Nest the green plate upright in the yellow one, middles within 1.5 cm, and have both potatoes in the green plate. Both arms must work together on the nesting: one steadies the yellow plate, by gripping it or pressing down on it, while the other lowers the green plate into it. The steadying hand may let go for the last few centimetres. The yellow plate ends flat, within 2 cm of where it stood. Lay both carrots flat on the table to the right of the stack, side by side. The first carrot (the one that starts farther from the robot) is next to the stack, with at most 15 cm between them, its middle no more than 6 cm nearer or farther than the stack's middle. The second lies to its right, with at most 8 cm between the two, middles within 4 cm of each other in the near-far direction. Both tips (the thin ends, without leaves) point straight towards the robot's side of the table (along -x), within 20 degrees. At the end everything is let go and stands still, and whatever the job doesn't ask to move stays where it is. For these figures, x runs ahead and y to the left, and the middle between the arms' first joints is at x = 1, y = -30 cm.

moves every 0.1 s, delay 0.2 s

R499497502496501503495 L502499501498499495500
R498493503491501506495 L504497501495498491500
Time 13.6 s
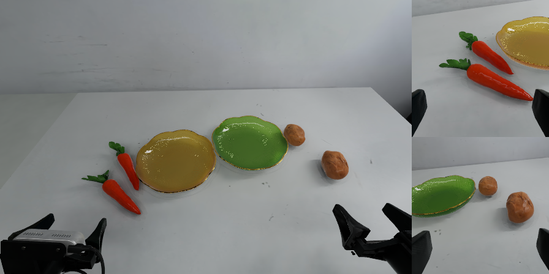C545 R574596291493527596600507506100 L429600289500537593599510496100

R496488507486502509490 L507495503492497484491
R495485510483503512492 L510492504490496479491
R494486514481504513489 L511492506488495477489
R493488517480504514492 L512493507488494477493
R492491521480505514489 L513495508487494478490
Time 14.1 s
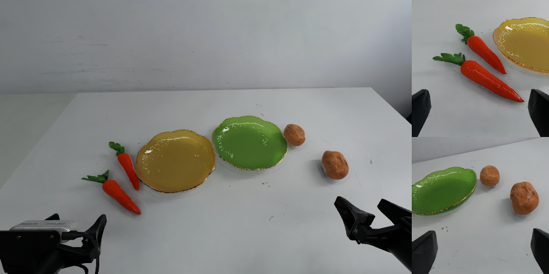C545 R573592294490544589598520501085 L431598290503546589600493500089

R491493524480505514492 L514496509487493478493
R491496528480505514488 L515497511486492478490
R490499530480505513492 L516497512486491479493
R489503533480505513489 L517498513486490480490
R489506534480505513492 L517500513485489480493
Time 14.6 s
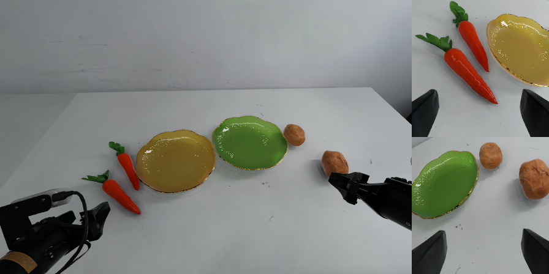C545 R569589303486564576593535488069 L435597294510558581594468511075

R489510535480506513489 L515502514485488483490
R488512536481506513492 L515503515485488484493
R489516535482506513490 L517505515485488484490
R490519534482506512493 L518507516485488485493
R491517529485506510492 L519509515485487486490
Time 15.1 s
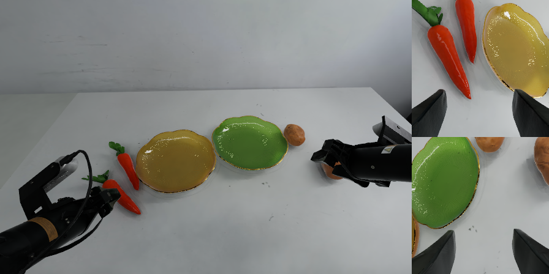C545 R564593320477581554583545467050 L441597300516571568578449536058

R492516525487505509495 L520510515484486486493
R494514519490504507495 L518510513486487487492
R495513516491503506500 L517510512487488490495
R496511513493503505500 L515510509489490492494
R497509511494502504500 L513509508491491493500
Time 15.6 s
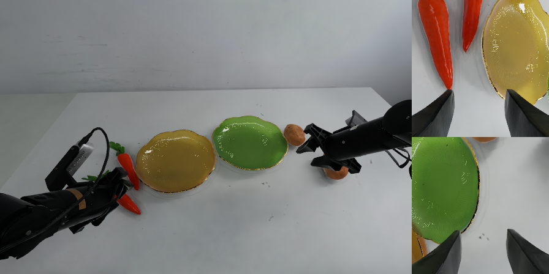C545 R561600330471586541575547453041 L448600306518581556561446558045

R497508509495502503500 L511509506492493494500
R497507508495502503500 L510509506493494495500
R498507507495502503495 L511507506493494495495
R497507507495501503495 L511507505493494496495
R498505505497501503500 L508505504495495497500
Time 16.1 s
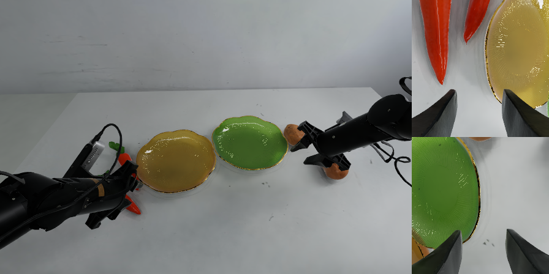C545 R560604334468588536571547448038 L452604309518585549551449569039

R499504504497501502500 L507506503496496497500
R499504505497501502500 L507506503495496498500
R499504505497500502500 L507506503496496498500
R499505505497501502500 L508505504496496497495
R499505505497501502500 L507507503495496497495
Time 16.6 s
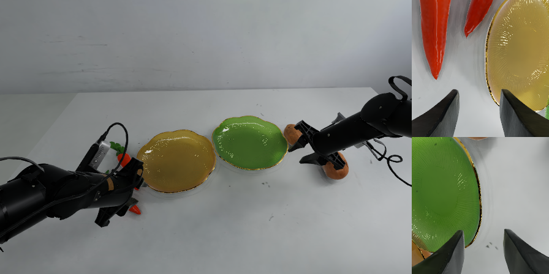C545 R559606336466588533569547445036 L454606310518587545545451575037

R499504504497501502500 L507505503496497498500
R499502503 L505503502497498498500
L504502501498498499500
L503502500
L503502500
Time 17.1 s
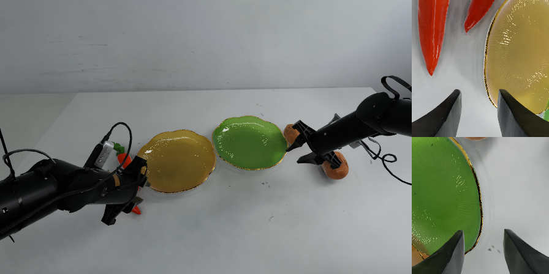C545 R558607338465589531568546443036 L455607311519588544541453578033

L502502501
L502502501
L501502501
L501502500
L501502500
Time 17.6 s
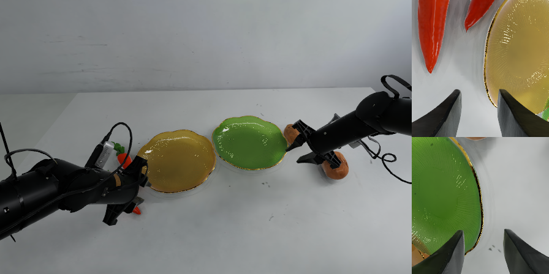C545 R558607338465589530567546442036 L456607311519588543540453579033

L501502501
L501502501
L501502501
L501502500
L501502500
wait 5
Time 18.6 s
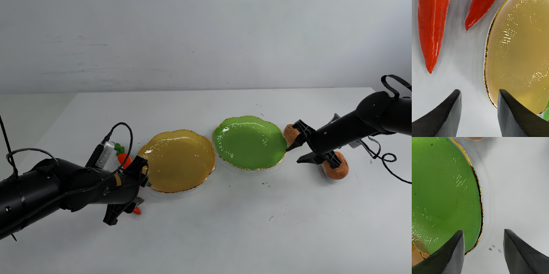C545 R558607338465589530567546442036 L456608311519588543540453579033

hold
hold
R497507504501498499500 L502507505
R495515507502496499500 L504515509
R490525513503495498500 L507525515
R486532517503495498500 L508531520
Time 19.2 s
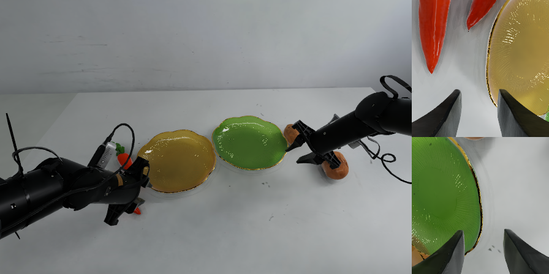C545 R558609338464589529568546442036 L456610311518590541540456580033

R487529514503496498500 L507527517
R489523511502497498500 L505522513
R491518510503498498500 L504518511
R494511507502498499500 L503512507
R496505505502498499500 L501506503
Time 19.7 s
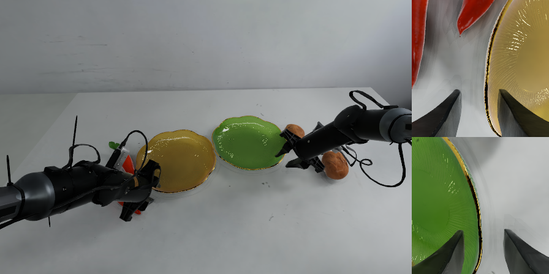C545 R555620343464589529570546445036 L459620317518589541541455580033

R497500503502499499464 L500502501501500499468
R498499502502499499464 L500501500501500499468
R499499502502499499480 L500501500501500499483
hold
hold
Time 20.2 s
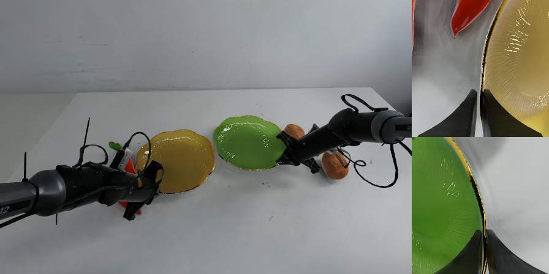C545 R553622344464589529570546446004 L459622319518589542541455579004

R498500501
R496485502
R495470502503500499498
R495469502503500500498
R488463502505498500498
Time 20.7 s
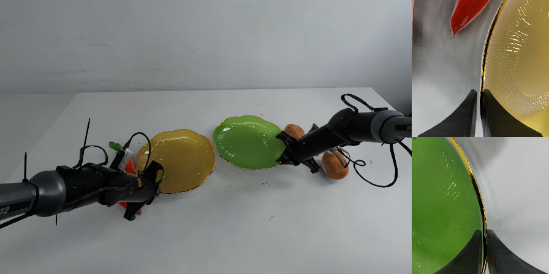C545 R553621344465589529571546446004 L460622319519589542541454579004

R481460502505497500498
R478459502505497500498
R470466500504495501498
R463475498503493501498
R460481497503492500498
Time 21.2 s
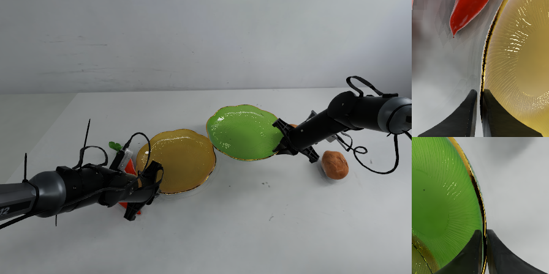C545 R547608344464588530572547449004 L460622319519589542541454579004

R458485496503491500498
R457489497503491500498
R459492497502491500498
R458494497501492500498
R457495496501493500498
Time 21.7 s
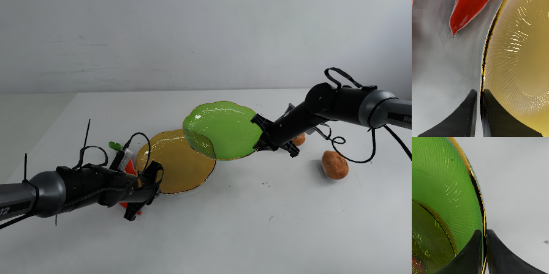C545 R531605343460587527577548458004 L460622319519589542541454579004

R458496496502493501498
R459500494502495501498
R459503493502496501498
R471500497503499501498
R479499500504500501498
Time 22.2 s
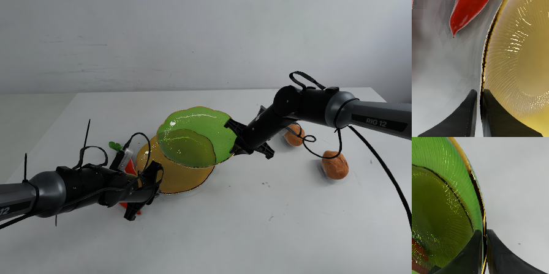C545 R515606340457588521581548466004 L460622319519589542541454578004

R483497502504500501498
R484497503504501501498
R484498503504501501498
R485499502504500501498
R487498503504500501498
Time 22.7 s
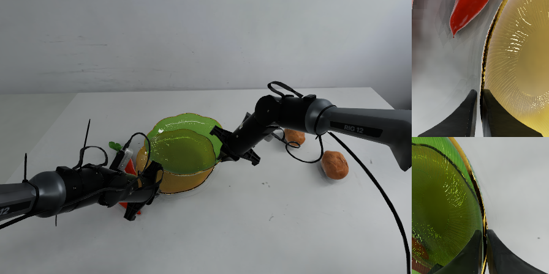C545 R506610337458588520581547465004 L460622319519589542541454578004

R489499504504500501498
R489499504504500501498
R491498504504500501498
R492498504503500501498
R494497503503500501498 L500501500499500500514
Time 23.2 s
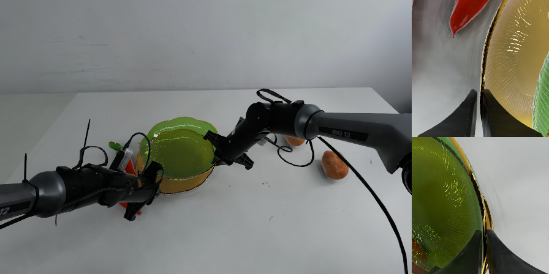C545 R503612336458589520582546466004 L460622319519589542541454578004

R495496504503500501498 L500500500499500500511
R496494505504500502498 L499497498499500500506
R496493505504500502498 L499493498
R496493505504500502498 L498481494
R497494504503500501498 L496471490
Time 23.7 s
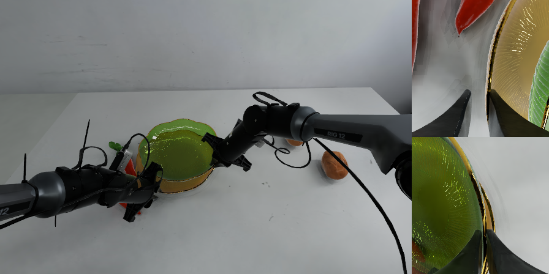C545 R502614336458589520582546466004 L459622318519589541540455579014

R496495503503500501498 L488465489501501503517
R495495502503500501498 L481462490500502506517
R495496501503500501498 L480465494500503507509
R493498500503500501498 L473470496499504510514
R492499499503500501498 L466476497499506513514
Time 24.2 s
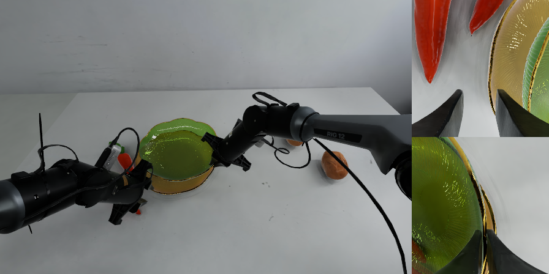C545 R502614336458589520582546466004 L455612312517590539541458581030

R493500498503500501498 L466481498499506513507
R494501498 L470484499499505512507
R496501498 L474485501499505510507
R497502499502500500498 L477486502500505509508
R498502499 L479486503501505508505
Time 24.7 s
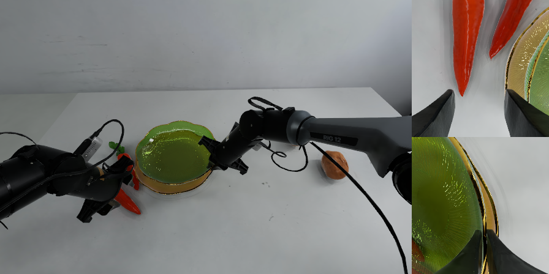C545 R500615334458589520582546466004 L443606309506594534550468580047

R499503499501500500498 L482489504501504508505
R501505498500500499498 L484491505501503507500
R501504499 L487494506502503506500
R500502499 L489497508502503505500
L491500509502503504500
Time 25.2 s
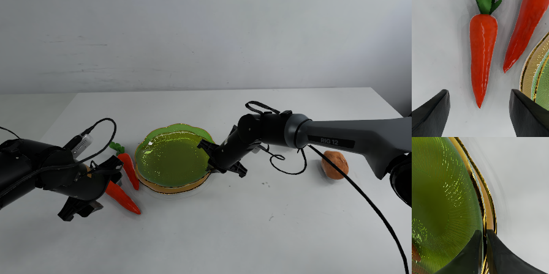C545 R499617333458589520582546466004 L436604308499595531555475579055

L493503509502502503500
L496502509502502503500
L497502510502502502500
L497503510502502502500
L498503510503502502500
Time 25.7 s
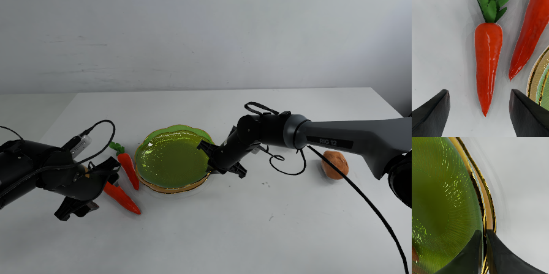C545 R499617333459589519583545467004 L434606309496595530557477579055

R500499501 L499503510503502501500
R500498502 L499504510503501501500
R500498502 L498502510503501501500
R500498501 L499500509
R500498501 L499498508502502501500
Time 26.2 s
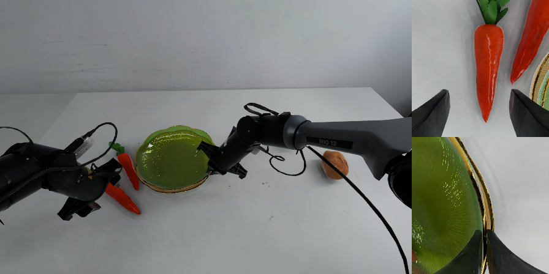C545 R499618332459589519583545467004 L434608310496595530557477579055

R500498501 L499497507
R500498501 L499497507502501501500
R500498501 L499497507
R500498501 L500497507
R500498501 L500496507
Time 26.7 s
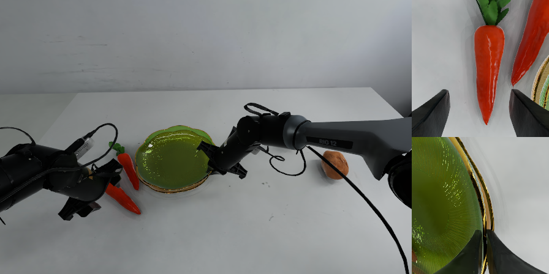C545 R499618332459589520583545466004 L433609310496595530557477579055

L500496507502501501500
L500496507502501501500
L500496507503501501500
L499496507503501501500
L499496507
L499496507
L500496507502501501500
L500496507503501501500
L500496508503501501500
L499496508
L499496508503501501500
L499496507503501501500
L500496507502501501500
L500496507502501501500
L500496507503501501500
L499496507502501501500
L499496507
L499496507503501501500
R500500501500500500514 L499510513503501501500
R500500501500500500510 L498523519
R500500500500499500505 L498521519
R506491496 L498524521503500501500
R511479493 L498527524503500501500
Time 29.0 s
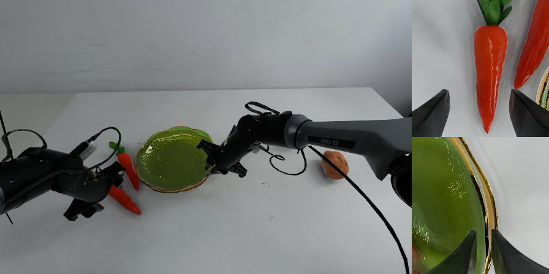C545 R499617333459589521582546466014 L433614312496595530558478579055

R513478491 L498526523503500501500
R521479489498499497515 L498516519503501501500
R529481489499499495515 L499508514503501501500
R531485489498499494508 L500503511503501501500
R537494490498498492507 L500501510503501500460
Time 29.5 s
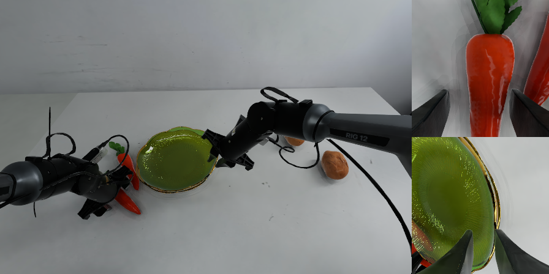C545 R505605332458588523582548468027 L432625317495595530557478579055

R541502491499498490507 L500500509503501500460
R546507492499497489512 L500499508503502500460
R548508492500496489509 L501499507502501500469
R547508493500496489500 L501499507502501500470
R546508492500496489509 L501487505502501501470
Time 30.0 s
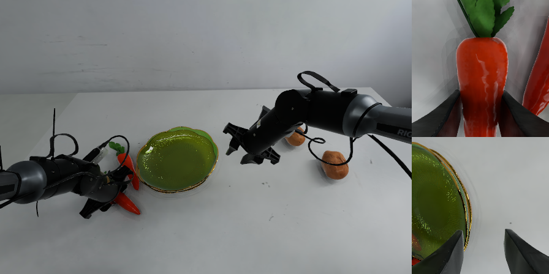C545 R520600331466590526586542469041 L432626318495595531557478579032

R547507492500497489509 L501476503
R546507492499497489500 L501467501
R546507493499496489509 L506460503502503500490
R546507492499496489509 L512457503502504500490
R546507492499496489500 L516456503502505500490
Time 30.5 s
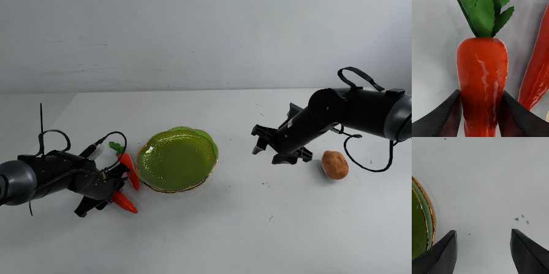C545 R537599331475592530590534472052 L432620317494595530557478579031

R546507492499497489509 L527466506502508500490
R546507492499497489509 L536476509502511499490
R545507492499496490500 L542483511502512499490
R545507492499496490509 L544487512502512499490
R545507492499496490508 L546491512502512499490
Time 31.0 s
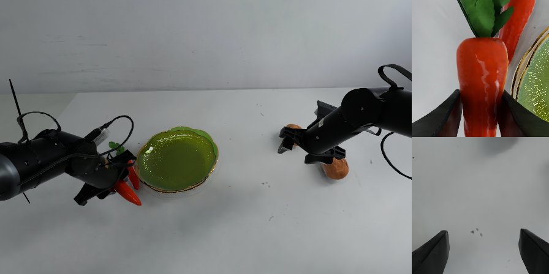C545 R555598330486593534594524475066 L440608318497595531564478573031

R544506492499497490500 L545492513502512500490
R542506493499497490508 L546492513502512500490
R540505494500497491508 L546492513502512500490
R538505495500497491500 L544493513503512500490
R532505496499497492505 L544493513503512500490
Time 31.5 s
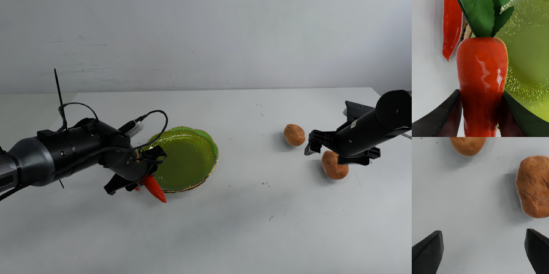C545 R573598329496593536596513477079 L458606321504595531575477562031

R527506497499497494505 L545493513503513500490
R523506496499497495500 L545493513502513500490
R519508497499497496500 L546493513502513500490
R514510498498498497500 L547494512502514500490
R512511499498498497500 L547494511502513500490
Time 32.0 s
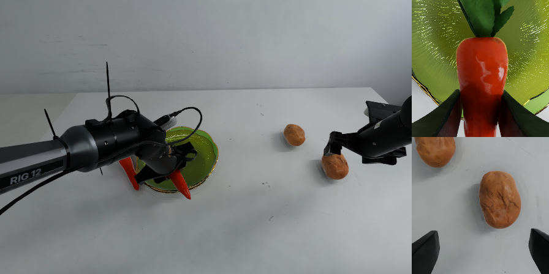C545 R585598329503592539598505479085 L475606325509595531584476549031

R509514500498498498500 L548494510502513500490
R507517500497498498500 L548494510502513499490
R505519501496498499500 L547495509502513499490
R503521501496499499500 L548495509502514499490
R502522501496499500500 L549495509502514499490
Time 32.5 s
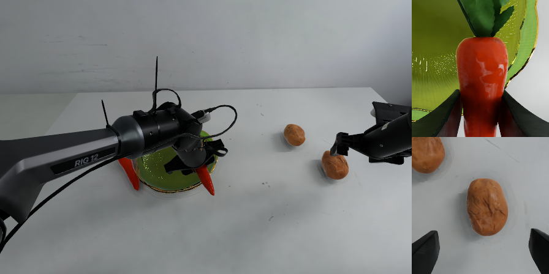C545 R590599330506591541598503480085 L492606330513594530591476534031

R501522501496499500500 L547495509502514499490
R501519500496499500500 L547496508502513499490
R500516499496499500500 L548496508502514499490
R500515498496499500500 L548496507502513499490
R499514497496499500500 L548497507502514499490
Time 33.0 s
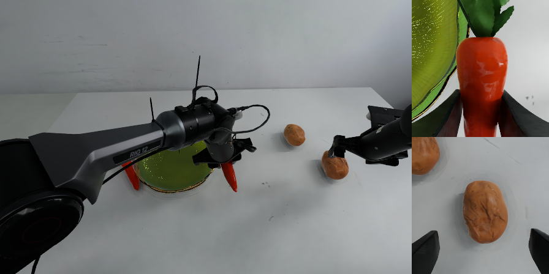C545 R591603332506591541598502480085 L511607334519594527596476516031

R499513496495499500500 L548499507501513499490
R499512496495499500500 L543499506501512499490
R499512496496499500500 L535502505501510500490
R499511496496499500500 L529505504501508500490
R499511496496499500500 L523506503501506500490
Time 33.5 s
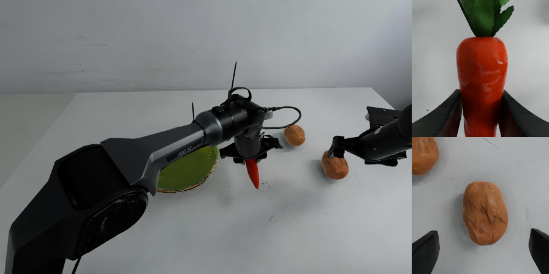C545 R591603332506591541598502480085 L528610338523594524597476501031

R499511496496499500500 L519507502501505499490
R499511496496499500500 L515506502501504499490
R499511496496499500500 L513504502501504499490
R499509496496499500500 L511503501502503499490
R499506498 L510503501502503499490
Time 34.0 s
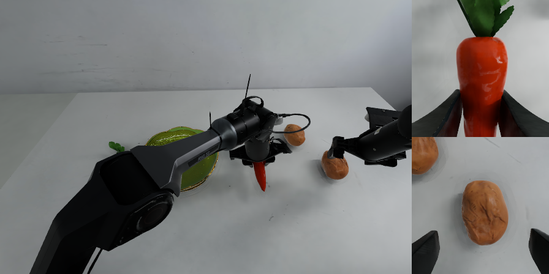C545 R591604332506591540598502480085 L532616339523595521597478497031

R499504498 L510503501502502499490
R499502498 L510503502502502498490
R499502499 L510499502502502498490
R499502498 L510497503503502497490
R499502499 L511498503503502497490
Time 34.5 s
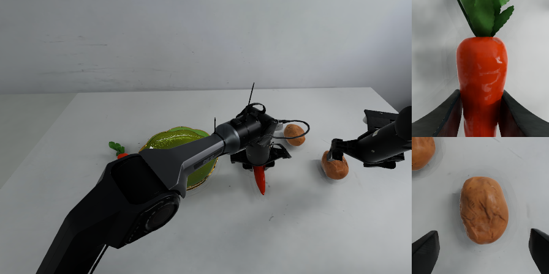C545 R591605331506592539598502480085 L533621339521596519598480496031

R499502499 L511497503503501497490
R499502498 L510500503502501498490
R499501498 L510500503502501498490
R499501499 L510498503502502497490
R499501499 L509495502503501497490
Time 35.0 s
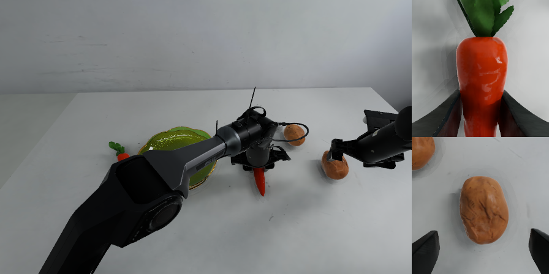C545 R591606331506592539598502480085 L533623339521596519598480496031

R499501499 L509492502503501497490
R499501498 L509492502503501497490
R499501498 L508492502503501497490
R499501499 L508492502503501497490
R499501499 L508492502503501497490
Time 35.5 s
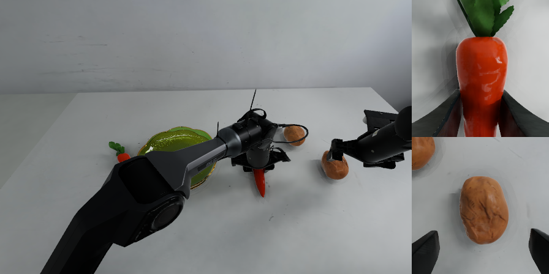C545 R591606331506592539598502480085 L534624339521596519598480496031

R499501498 L509491502503501497490
R499501499 L509490502503501497490
R499501499 L508491502503502497490
R499501499 L508491502503502497490
R499501499 L508491502503501497490
R499501499 L509490502503501497490
L509490502503501497490
L508490502503501497490
L508490502503501497490
L508490502503501497490
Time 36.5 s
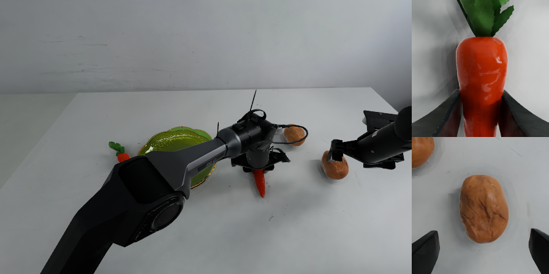C545 R591606331506592538598501480085 L534625339521596519598480495031

L509490502503501497490
L508490502503501497490
L508490502502501498490
L507491502502501498490
L506491502502501498490
L504495500
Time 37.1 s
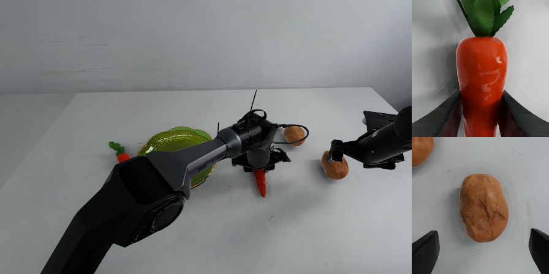C545 R591606331506592538598501481085 L535624340522595520598479495031

L504495500
L504495500
L504495500
R501507505500496502505 L505497500
R503515510500491504506 L504499500
R503525516501489505505 L504498501501501499516
R503530520502490505500 L503498501501501499516
R502531521503494503500 L503498502501500499513
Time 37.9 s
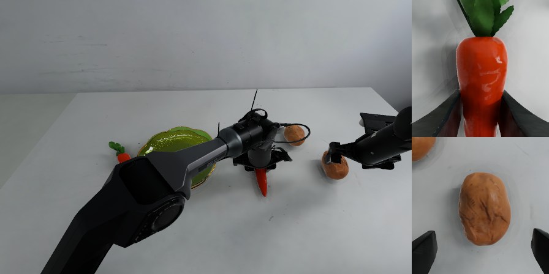C545 R591610332502593536599503488090 L535624339522595520598479495032

R501530519503498501500 L503498502
R502520515 L501483499502500498500
R501513510 L498469497502500498500
R500506506 L498469497502500498500
R500502504502501501460 L492466496502500498500
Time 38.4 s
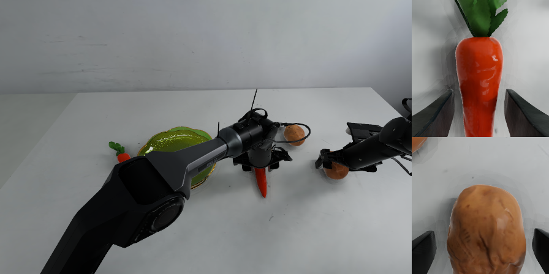C545 R592622338496593537600506496092 L535622339523595521597478494046

R499501502501501501460 L486466494
R500500502501501501460 L473472496500497499500
R500500502501501500460 L463479499499495498500
R500500502501501500460 L459486502499494498500
R500489500501502500460 L458491506499494498500
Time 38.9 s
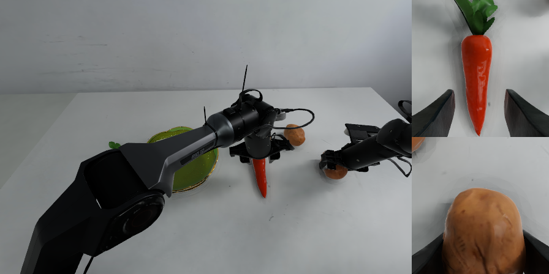C545 R592623339495593537600506496059 L529608336525594522597475496046

R500477498501502501460 L458494506499494497500
R500469496 L459495506499494497500
R491463496 L458495506499494497500
R483462496 L458495506500493497500
R478463496502501500490 L459495506500493497500
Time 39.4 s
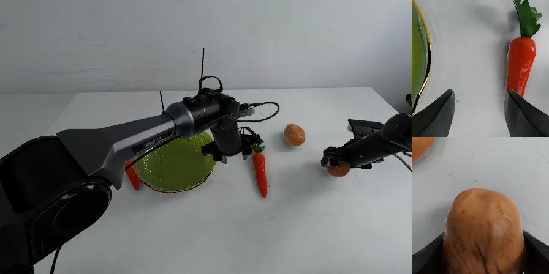C545 R591616338495593537600507496059 L511606337525595521596474505046

R469472498502500501490 L458496506500494497500
R463481500501499501490 L458495506499494498500
R460487502 L458496506499494498500
R458489503501500501490 L457496505499494498500
R458489503502500501490 L457496505499494498500
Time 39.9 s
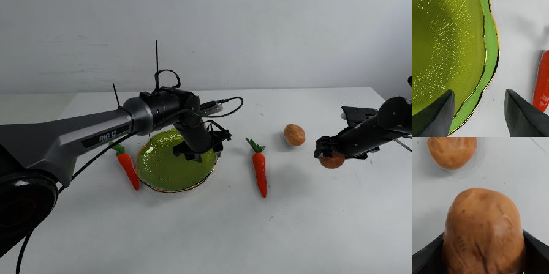C545 R579607338494593536600507499059 L493605338525594521595471515046

R458489503 L457496505500494498500
R458489503502500501490 L457495505500493498500
R458490503502500502490 L457496505499493498500
R459493503 L457496505499494498500
R458495503501500501490 L457497503499494498500
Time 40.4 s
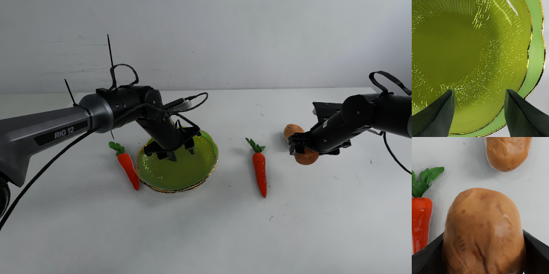C545 R561604339493592538600507501059 L475604339525594521592470525046

R458496503 L456497501498494498500
R458496503500500501490 L457497500497494498500
R458496503500500501490 L456497500497494498505
R458496503500499501490 L456498499497495498505
R459496502 L457498499497495498500
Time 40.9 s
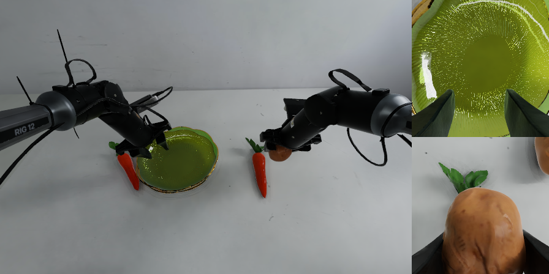C545 R545603340492592538600507503059 L459602341526594523589468533047

R459497502501500501490 L458497499497495499500
R458497502501500501490 L458497499497495499500
R459497503500499501490 L460496499498495498500
R458497503 L465495501498495498500
R458497502500499501490 L470495501499496498500
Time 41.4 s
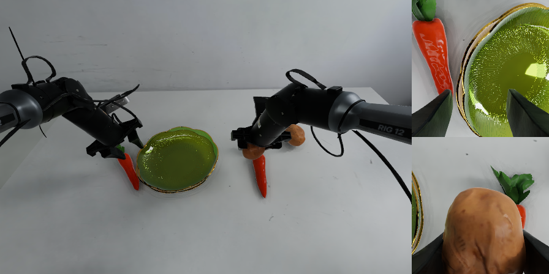C545 R525602342491592538600507506059 L439602341526594521585467542050

R459497502 L474496501498497499500
R459498502500500501490 L478500501498497499500
R458498502500500501490 L481502501498498498500
R459498502500499501490 L483503501497498498500
R459499502 L488505502497499499500
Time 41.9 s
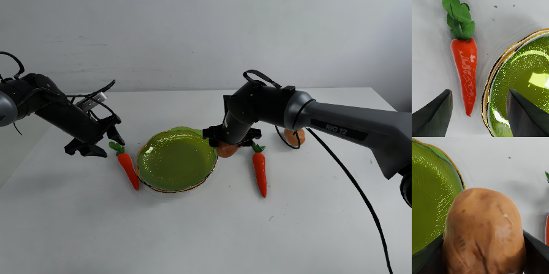C545 R509602343489592538599508509059 L429600341525594523582467547050

R459500502500499500490 L491508502496499499500
R463501502 L494509502496499499500
R471505502 L496510502496499499500
R477508502 L497511502496499499500
R483510502500500500490 L499511501496500499500
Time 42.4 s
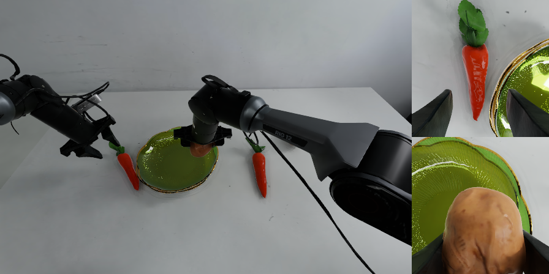C545 R490603345488592538599507512059 L425603342526594520580467550050

R487511502 L500511501496500500500
R492510503 L500509501497500500500
R494509503 L500507501497499500500
R495507502500501501490 L500505501
R494506503 L500503501
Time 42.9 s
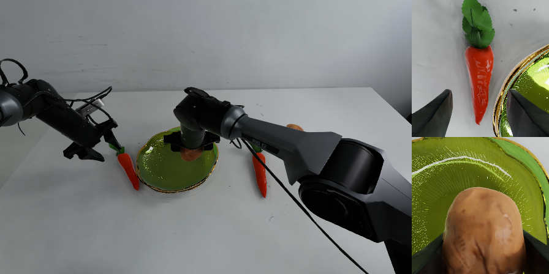C545 R485610345490593536599506512059 L425606343527595516580469551050

R494506503 L500502501
R495506503501500501490
R496503503 L499502500
R496503502 L499502500
R496502503 L499502500
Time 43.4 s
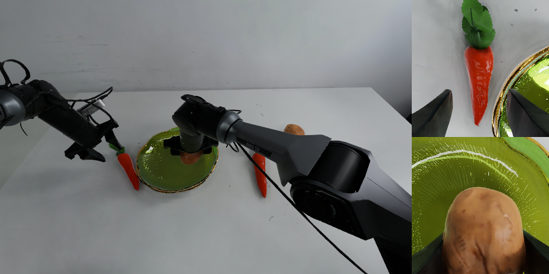C545 R485614346491593535599505512059 L426607343527595516579469552050

R496502503 L499502500
R497503502 L499502500
R497504502500501501490 L499502500
R498504502
R498502501
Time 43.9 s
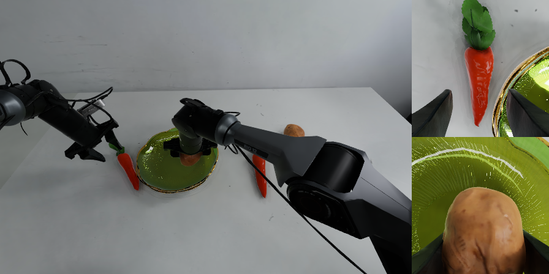C545 R484616347491593536599505513059 L425607343527595516579469552050

hold
R499497500
R500497500
R500497500
R500497500
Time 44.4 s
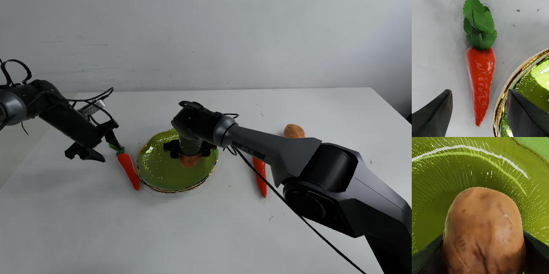C545 R484617347491593536599505512059 L425607343527595515580470552050

R499497500
R499497500
R499497500
R500497500
R500497500
R500497500
R499497500
R499497500
R499497500
R500497500
R500497500
R500497500
R499497500
R499497500
R499497500
R500498499
R500498499
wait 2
R500500500 L501505501502499504500
R500502500 L502511503504498507500
R500502500500500501516 L504521506507497511500
R500501499500500501516 L503527511510495513500
R500498499501500501512 L503532514508496511500
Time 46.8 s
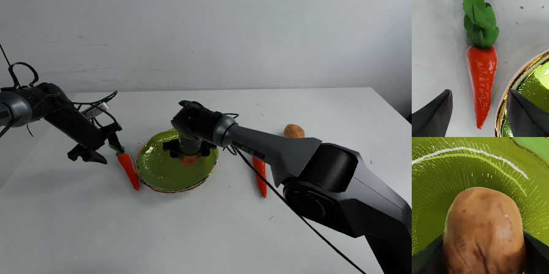C545 R484617347491593536599505512061 L427611343521596516581474552050

R499493498 L502536516506497507500
R499492499 L500528512504498504500
R503478496 L499519507503499502500
R506465493502500502500 L499510504
R508460492502500502500 L499506503
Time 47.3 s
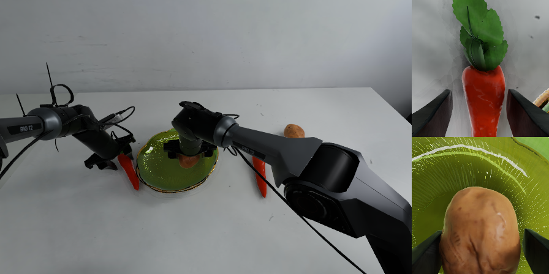C545 R484616347491593536599506512073 L429623346511597522582478553050

R520467495 L499504502501500500460
R532477499501501500500 L499503502501500500460
R536485501 L499503501501500500464
R540490507 L498500501501500500465
R542492509501501501500 L496498500501500500466
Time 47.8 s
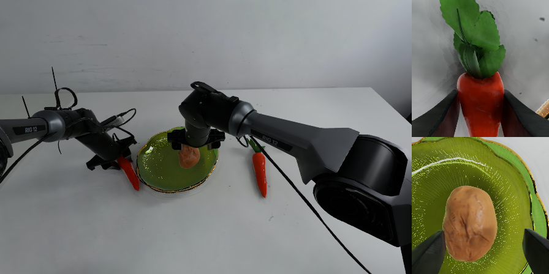C545 R492604345490592537599506511073 L429624347510597523582479553036

R541495509 L495497499501500500466
R541495509501501500505 L494484497
R542495509501501500505 L493471496
R541495509 L491461495
R542495509501501500500 L499458497502500500490
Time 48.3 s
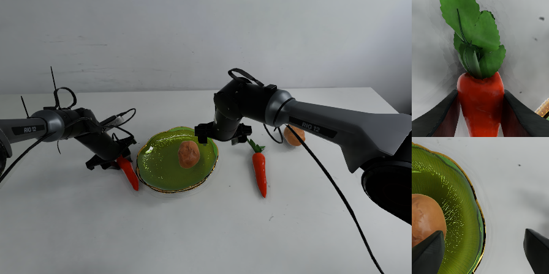C545 R509603348492592537600505508077 L428622346511597523582478553036

R542495509 L508459497502502500490
R541496509501501500500 L514461498502502500490
R542496509 L526471498502505500490
R542495509501501500500 L535479499502507500490
R541495508 L539485500502508500490
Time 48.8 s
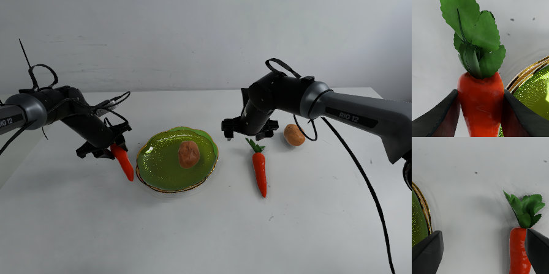C545 R525602351494593537600504506077 L431608345512597523583477551036

R541495508501501500505 L541487500502508500490
R542495508501501500505 L541488501502508500490
R542496508 L540489501502508500490
R542496508501501500500 L541490501502508500490
R542495508 L541492501501508499490
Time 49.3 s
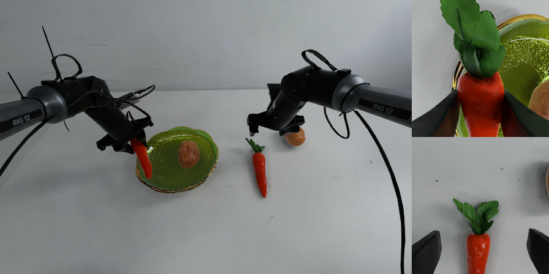C545 R543601354496593537600503504082 L448603346515596523589477540036

R541495508501501500500 L541494500501507499490
R537495507 L541495500501507500490
R533496506501501500500 L542495501501508500490
R530496505 L541495501501508500490
R525496505 L541496501501508500490
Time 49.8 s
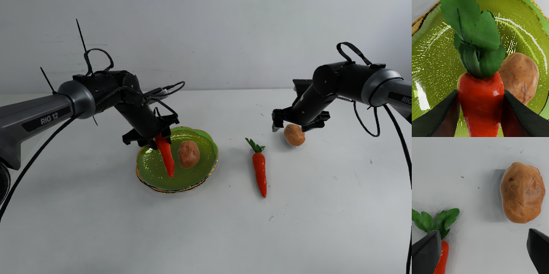C545 R559600358497593537600502502082 L465600346518596522593476529036

R522497505501500500500 L541497501502508500490
R519497505 L540498501502508500490
R515500505 L541500501501508499490
R511503505501501500500 L542501501501508499490
R509506506 L541502501501508500490
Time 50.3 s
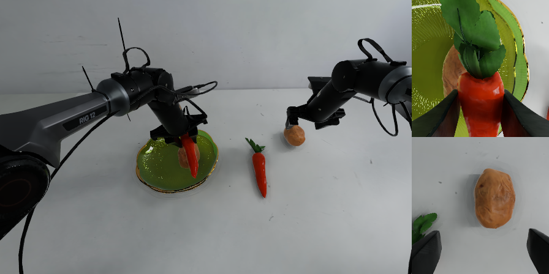C545 R570599359498593537600501502082 L485600347521595521596475515036

R506508507 L541504501501508500490
R505510508 L541506501501508500490
R504510508 L539507501502507499490
R502510508 L539511501501507499490
R502511508 L539514502501507500490
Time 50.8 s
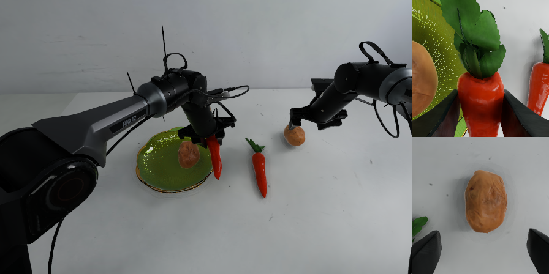C545 R572602361499593537600501501082 L501602347524595519597475504036

R501511507 L534513502501506500490
R501507505 L526513501501505500490
R501504504 L519514502500504501490
R501502502 L514513503
R502502502 L510513503
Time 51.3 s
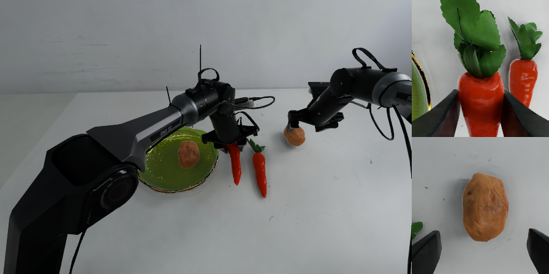C545 R572605363499593537600501501082 L516610347526595516597475495036

R501502502 L507511502500501501490
R501502502 L506509503
R502502502 L505507503500501500490
R501502502 L504507503
R501502502 L503507503
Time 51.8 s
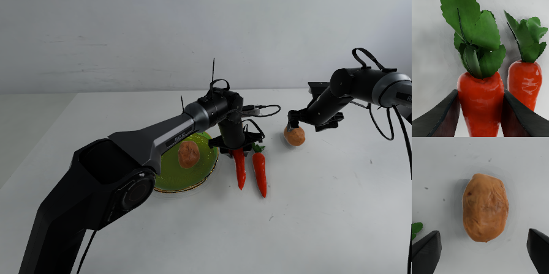C545 R572605363499593537600501501082 L519616348524596514597477494036

R502502502 L502508502500500501490
R501502502 L502504502
R501501502 L503504502
R502501502 L502504502
R501502502 L502503503500500500490
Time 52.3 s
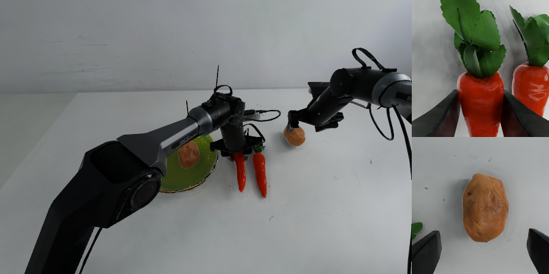C545 R572605363499593537600501501082 L520620348523597513597478494036

R501502502 L502504503
R501501502 L501505503
R501501502 L501503502
R501502502 L501501502
R501502502 L501500502
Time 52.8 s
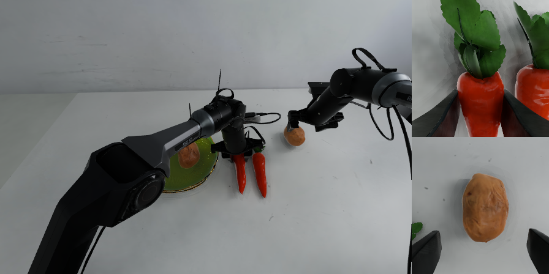C545 R572605363499593537600501501082 L520622348522597512598479494036

R501502502 L501499502
R501501502 L501499502
R501501502 L501499503
R501501501 L501499502
R501501501 L501499502
R502501501 L501498502
R502501501 L501498503
R501501501 L501499503
R501501501 L501498502
R501502501 L501498503
L501498503
L501498503
L501498502
R501502501 L501498503
L501498502
L501498503
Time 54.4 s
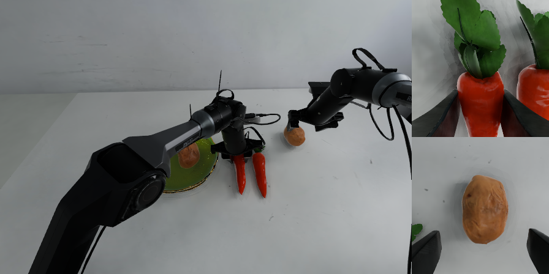C545 R572605363499592538600501501082 L520623348522597512598479494036

L501498503
L501498502
L501498503
L501498503
L501498502
L501498502
L501498503
R500508504500501500507 L501500503
R499515508500503501507 L501502503
R499525513500504502506 L501502503501500499516
R498531517500505502500 L501501503501500499516
R497532518500504502500 L501500502501500499513
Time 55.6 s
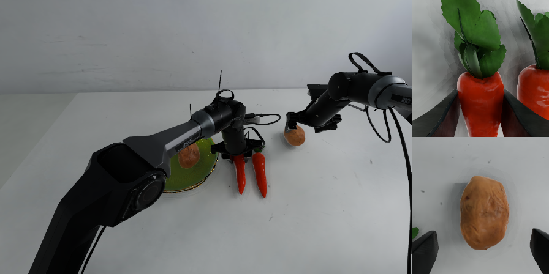C545 R572610365498593537600502500089 L520623348522597512598479494037

R497529518501502501500 L501498503
R497518514 L499483501503500498500
R497509511 L496469500504500497500
R497501508 L497469500504500497500
R497497506502500500460 L493464499505500496500
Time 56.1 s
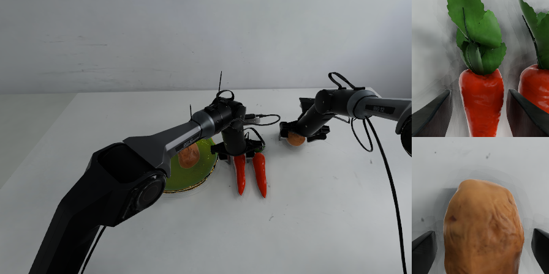C545 R572623369499593536600503496090 L520622348522597512598479494050

R497496505502500500460 L487463497504499497500
R497496504502500500460 L476467494504498499500
R497496504502500500460 L468469493505497500500
R497496504501500500460 L464475494505496501500
R497485501501500500460 L461480496506495501507
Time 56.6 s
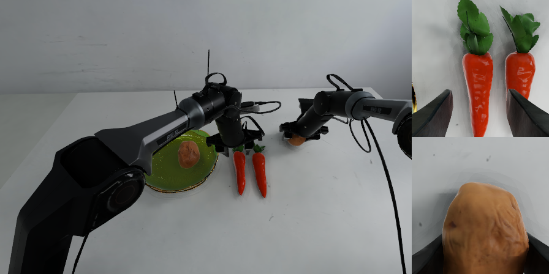C545 R572624370498593537600503496059 L514608344524596516597477494050

R497474499 L459483496506495501507
R497466496 L460486496506495501500
R491457494 L459487496506495502500
R485453493502499501490 L458488495506495502500
R481454492502498501490 L458489495506495502500
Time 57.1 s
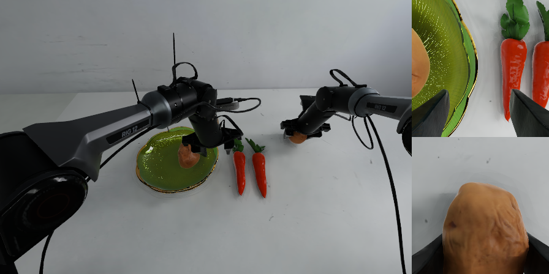C545 R572619369498593536600503496059 L500603339520596521598481497056

R472461490502496501490 L457490495506494502506
R464466489502495501490 L457491494506494502506
R461471489502495501490 L458492494506495502500
R459473489502495501490 L458494494506495502500
R459474490503495500490 L457495494506495502500
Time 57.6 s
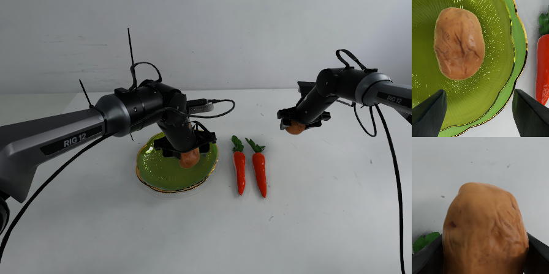C545 R563606366496593537600505501059 L483599335513596526599485502061

R461475490503495500490 L458496494506495503500
R460476489503495500490 L457496493506495503507
R460477489503495501490 L456496493506496503507
R460478489503495501490 L457496493505496502500
R459479489503495501490 L457497493506496503500
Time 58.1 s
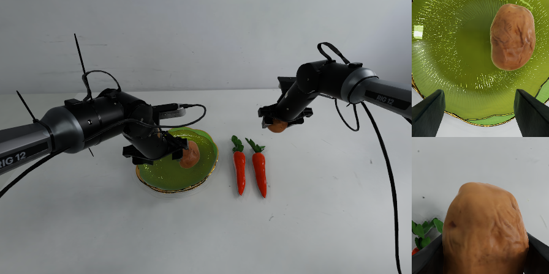C545 R545599361491592538599506509059 L465598329506595532599490510067

R458480488503495501490 L457497492506496503500
R459482488503495501490 L458497492506496503500
R459483489503495501490 L459497493506497504507
R459485489503495500490 L459497492506497504507
R459488489502495500490 L460498493505497504500
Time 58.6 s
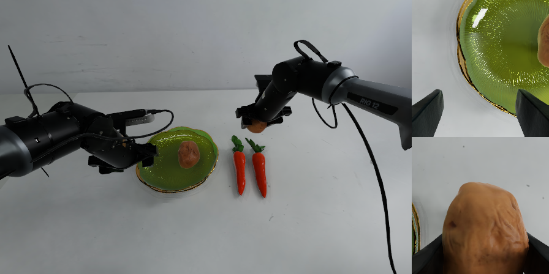C545 R530596358487591539598507516059 L449598325501593536598493516069

R459492488502495500490 L465498494505498503500
R458494488501495500490 L469497495505498503500
R459495488501495500490 L473497495504498502500
R459495488502495500490 L478497496504498502500
R459497488502495500490 L481497497504499501500
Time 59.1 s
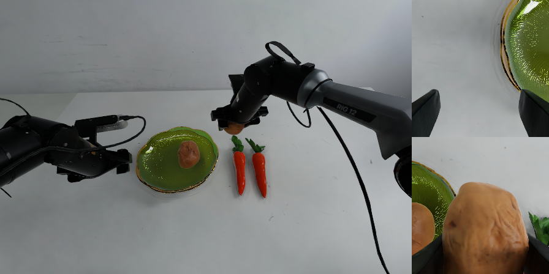C545 R511593353482590540596508525059 L434598320494592539598498521074

R460497489502495501490 L483498498504499501500
R459498489502495501490 L485498498504499501505
R458500488502495500490 L487498498503499500505
R459500488502495500490 L489498499503499500500
R459502488502495500490 L489498499503499500500
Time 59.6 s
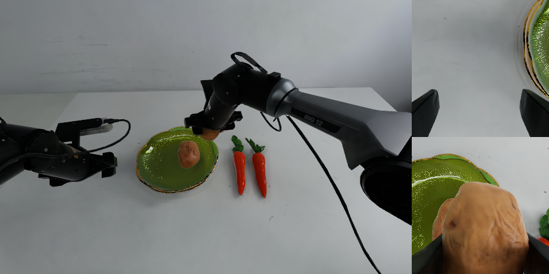C545 R496594349478589540594509532059 L428597319491591541598500522077

R460504488502495500490 L489498498503499500500
R461505489502495500490 L489498498503499500500
R461506489502495500490 L489498499504499500500
R460507488502495501490 L489498499504498500500
R464507489502496500490 L490498499504499500500
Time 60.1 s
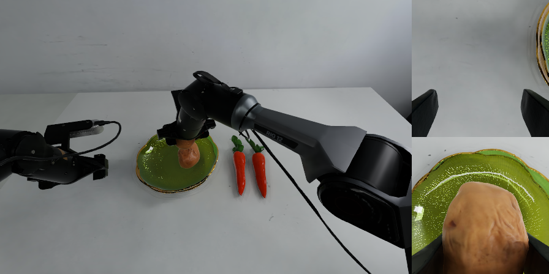C545 R478599344474588539591509541059 L423597317489590541597501523078

R466513491501497500490 L494498500503499500500
R469519493501497499490 L497498501
R478516496 L499498502
R485516498 L499498502
R489515499501499499490 L499498502
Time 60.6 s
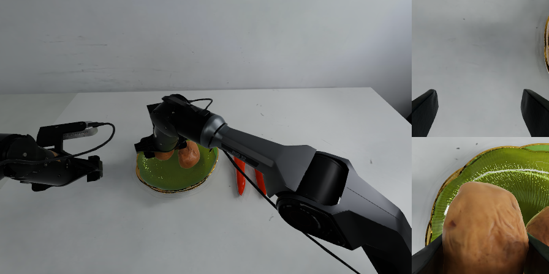C545 R464608341472588538588509546059 L420597316488590542597501524078

R492515501 L499498502
R492516503501500500490 L499498502
R493511503
R495506503
R495501502
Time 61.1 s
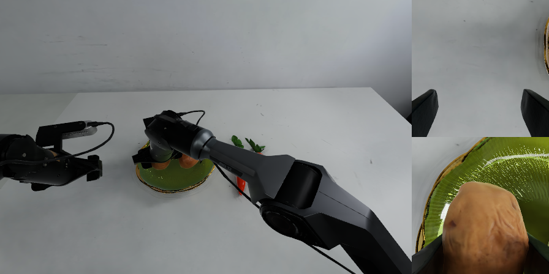C545 R462617341474589536588507547059 L420597317488589544597501524078

R496498501
R496496501502500501520
R497495500501500500520
R498494500501500500516
R499494499
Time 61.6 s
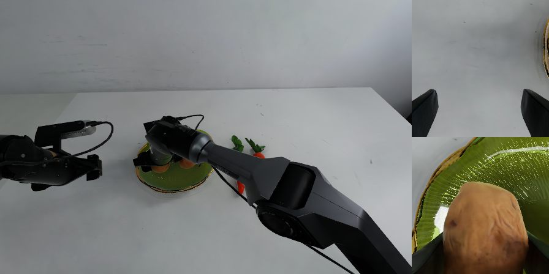C545 R461619342473589537588508547076 L420597317489589544597500525078

R501487496
R503479494
R504465492502500500500
R505452491502500502500
R505452491503500502500
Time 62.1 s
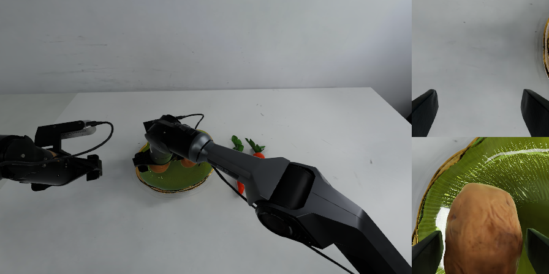C545 R461617342473589537588508546078 L420597317489589544597500525078

R504456493503500502500
R502463493503499502500
R502467494503499502500
R500469495504499503500
R500471495503499503500
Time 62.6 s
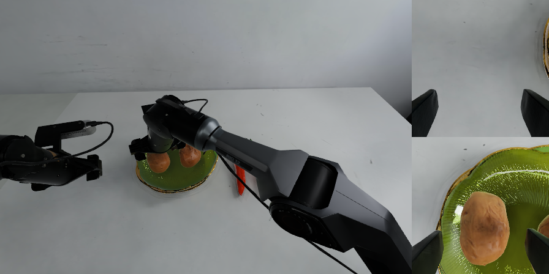C545 R463603341470587539588509546078 L420597317489589544597500525078

R500477495503500502500
R500480496503500502500
R500481496
R500481497502500502500
R499481497503500502500
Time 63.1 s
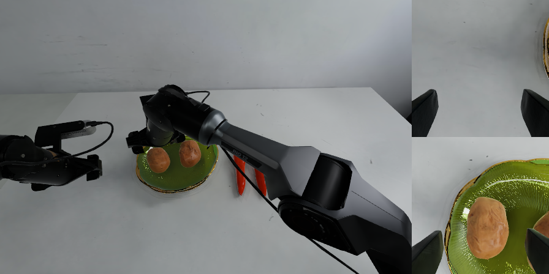C545 R463597340468585541588511546078 L420597317489589544597500525078

R499480498503500502500
R499481498503500502500
R499484497
R500486497
R500487497
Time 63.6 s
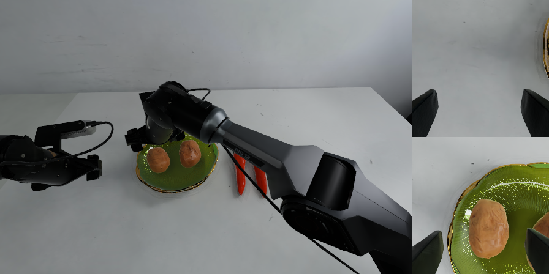C545 R463595340467585542588512547078 L420597317489589544597500525078

R499488497
R499489498
R499489498
R499489498
R499489498
R499489498
R499490498
R499492499
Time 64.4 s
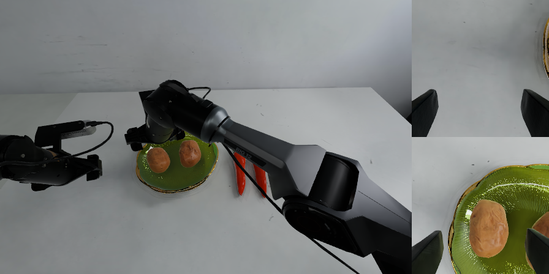C545 R463593340467584542588511547078 L420597317489589544597500525078

R500495499
R501497500
hold
hold
hold
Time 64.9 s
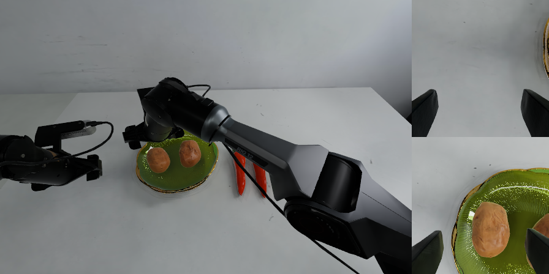C545 R463592339466583543587512547078 L420597317489589544597500525078

hold
hold
hold
hold
hold
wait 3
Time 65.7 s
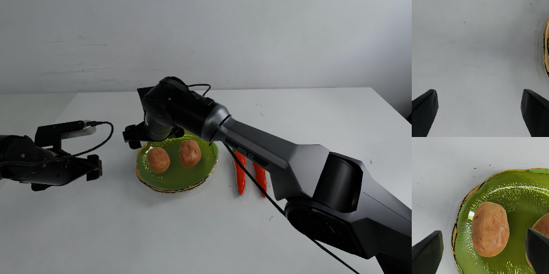C545 R463591339466583543588511547078 L420597317489589544597500525078

hold
hold
hold
hold
hold
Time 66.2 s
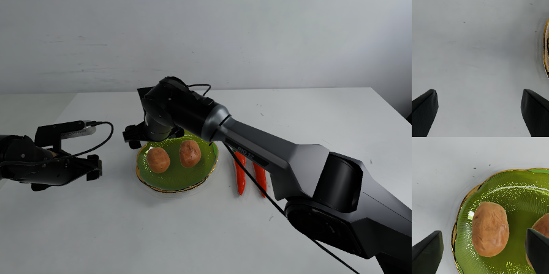C545 R463591339466583543588511547078 L420597317489589544597500525078

done
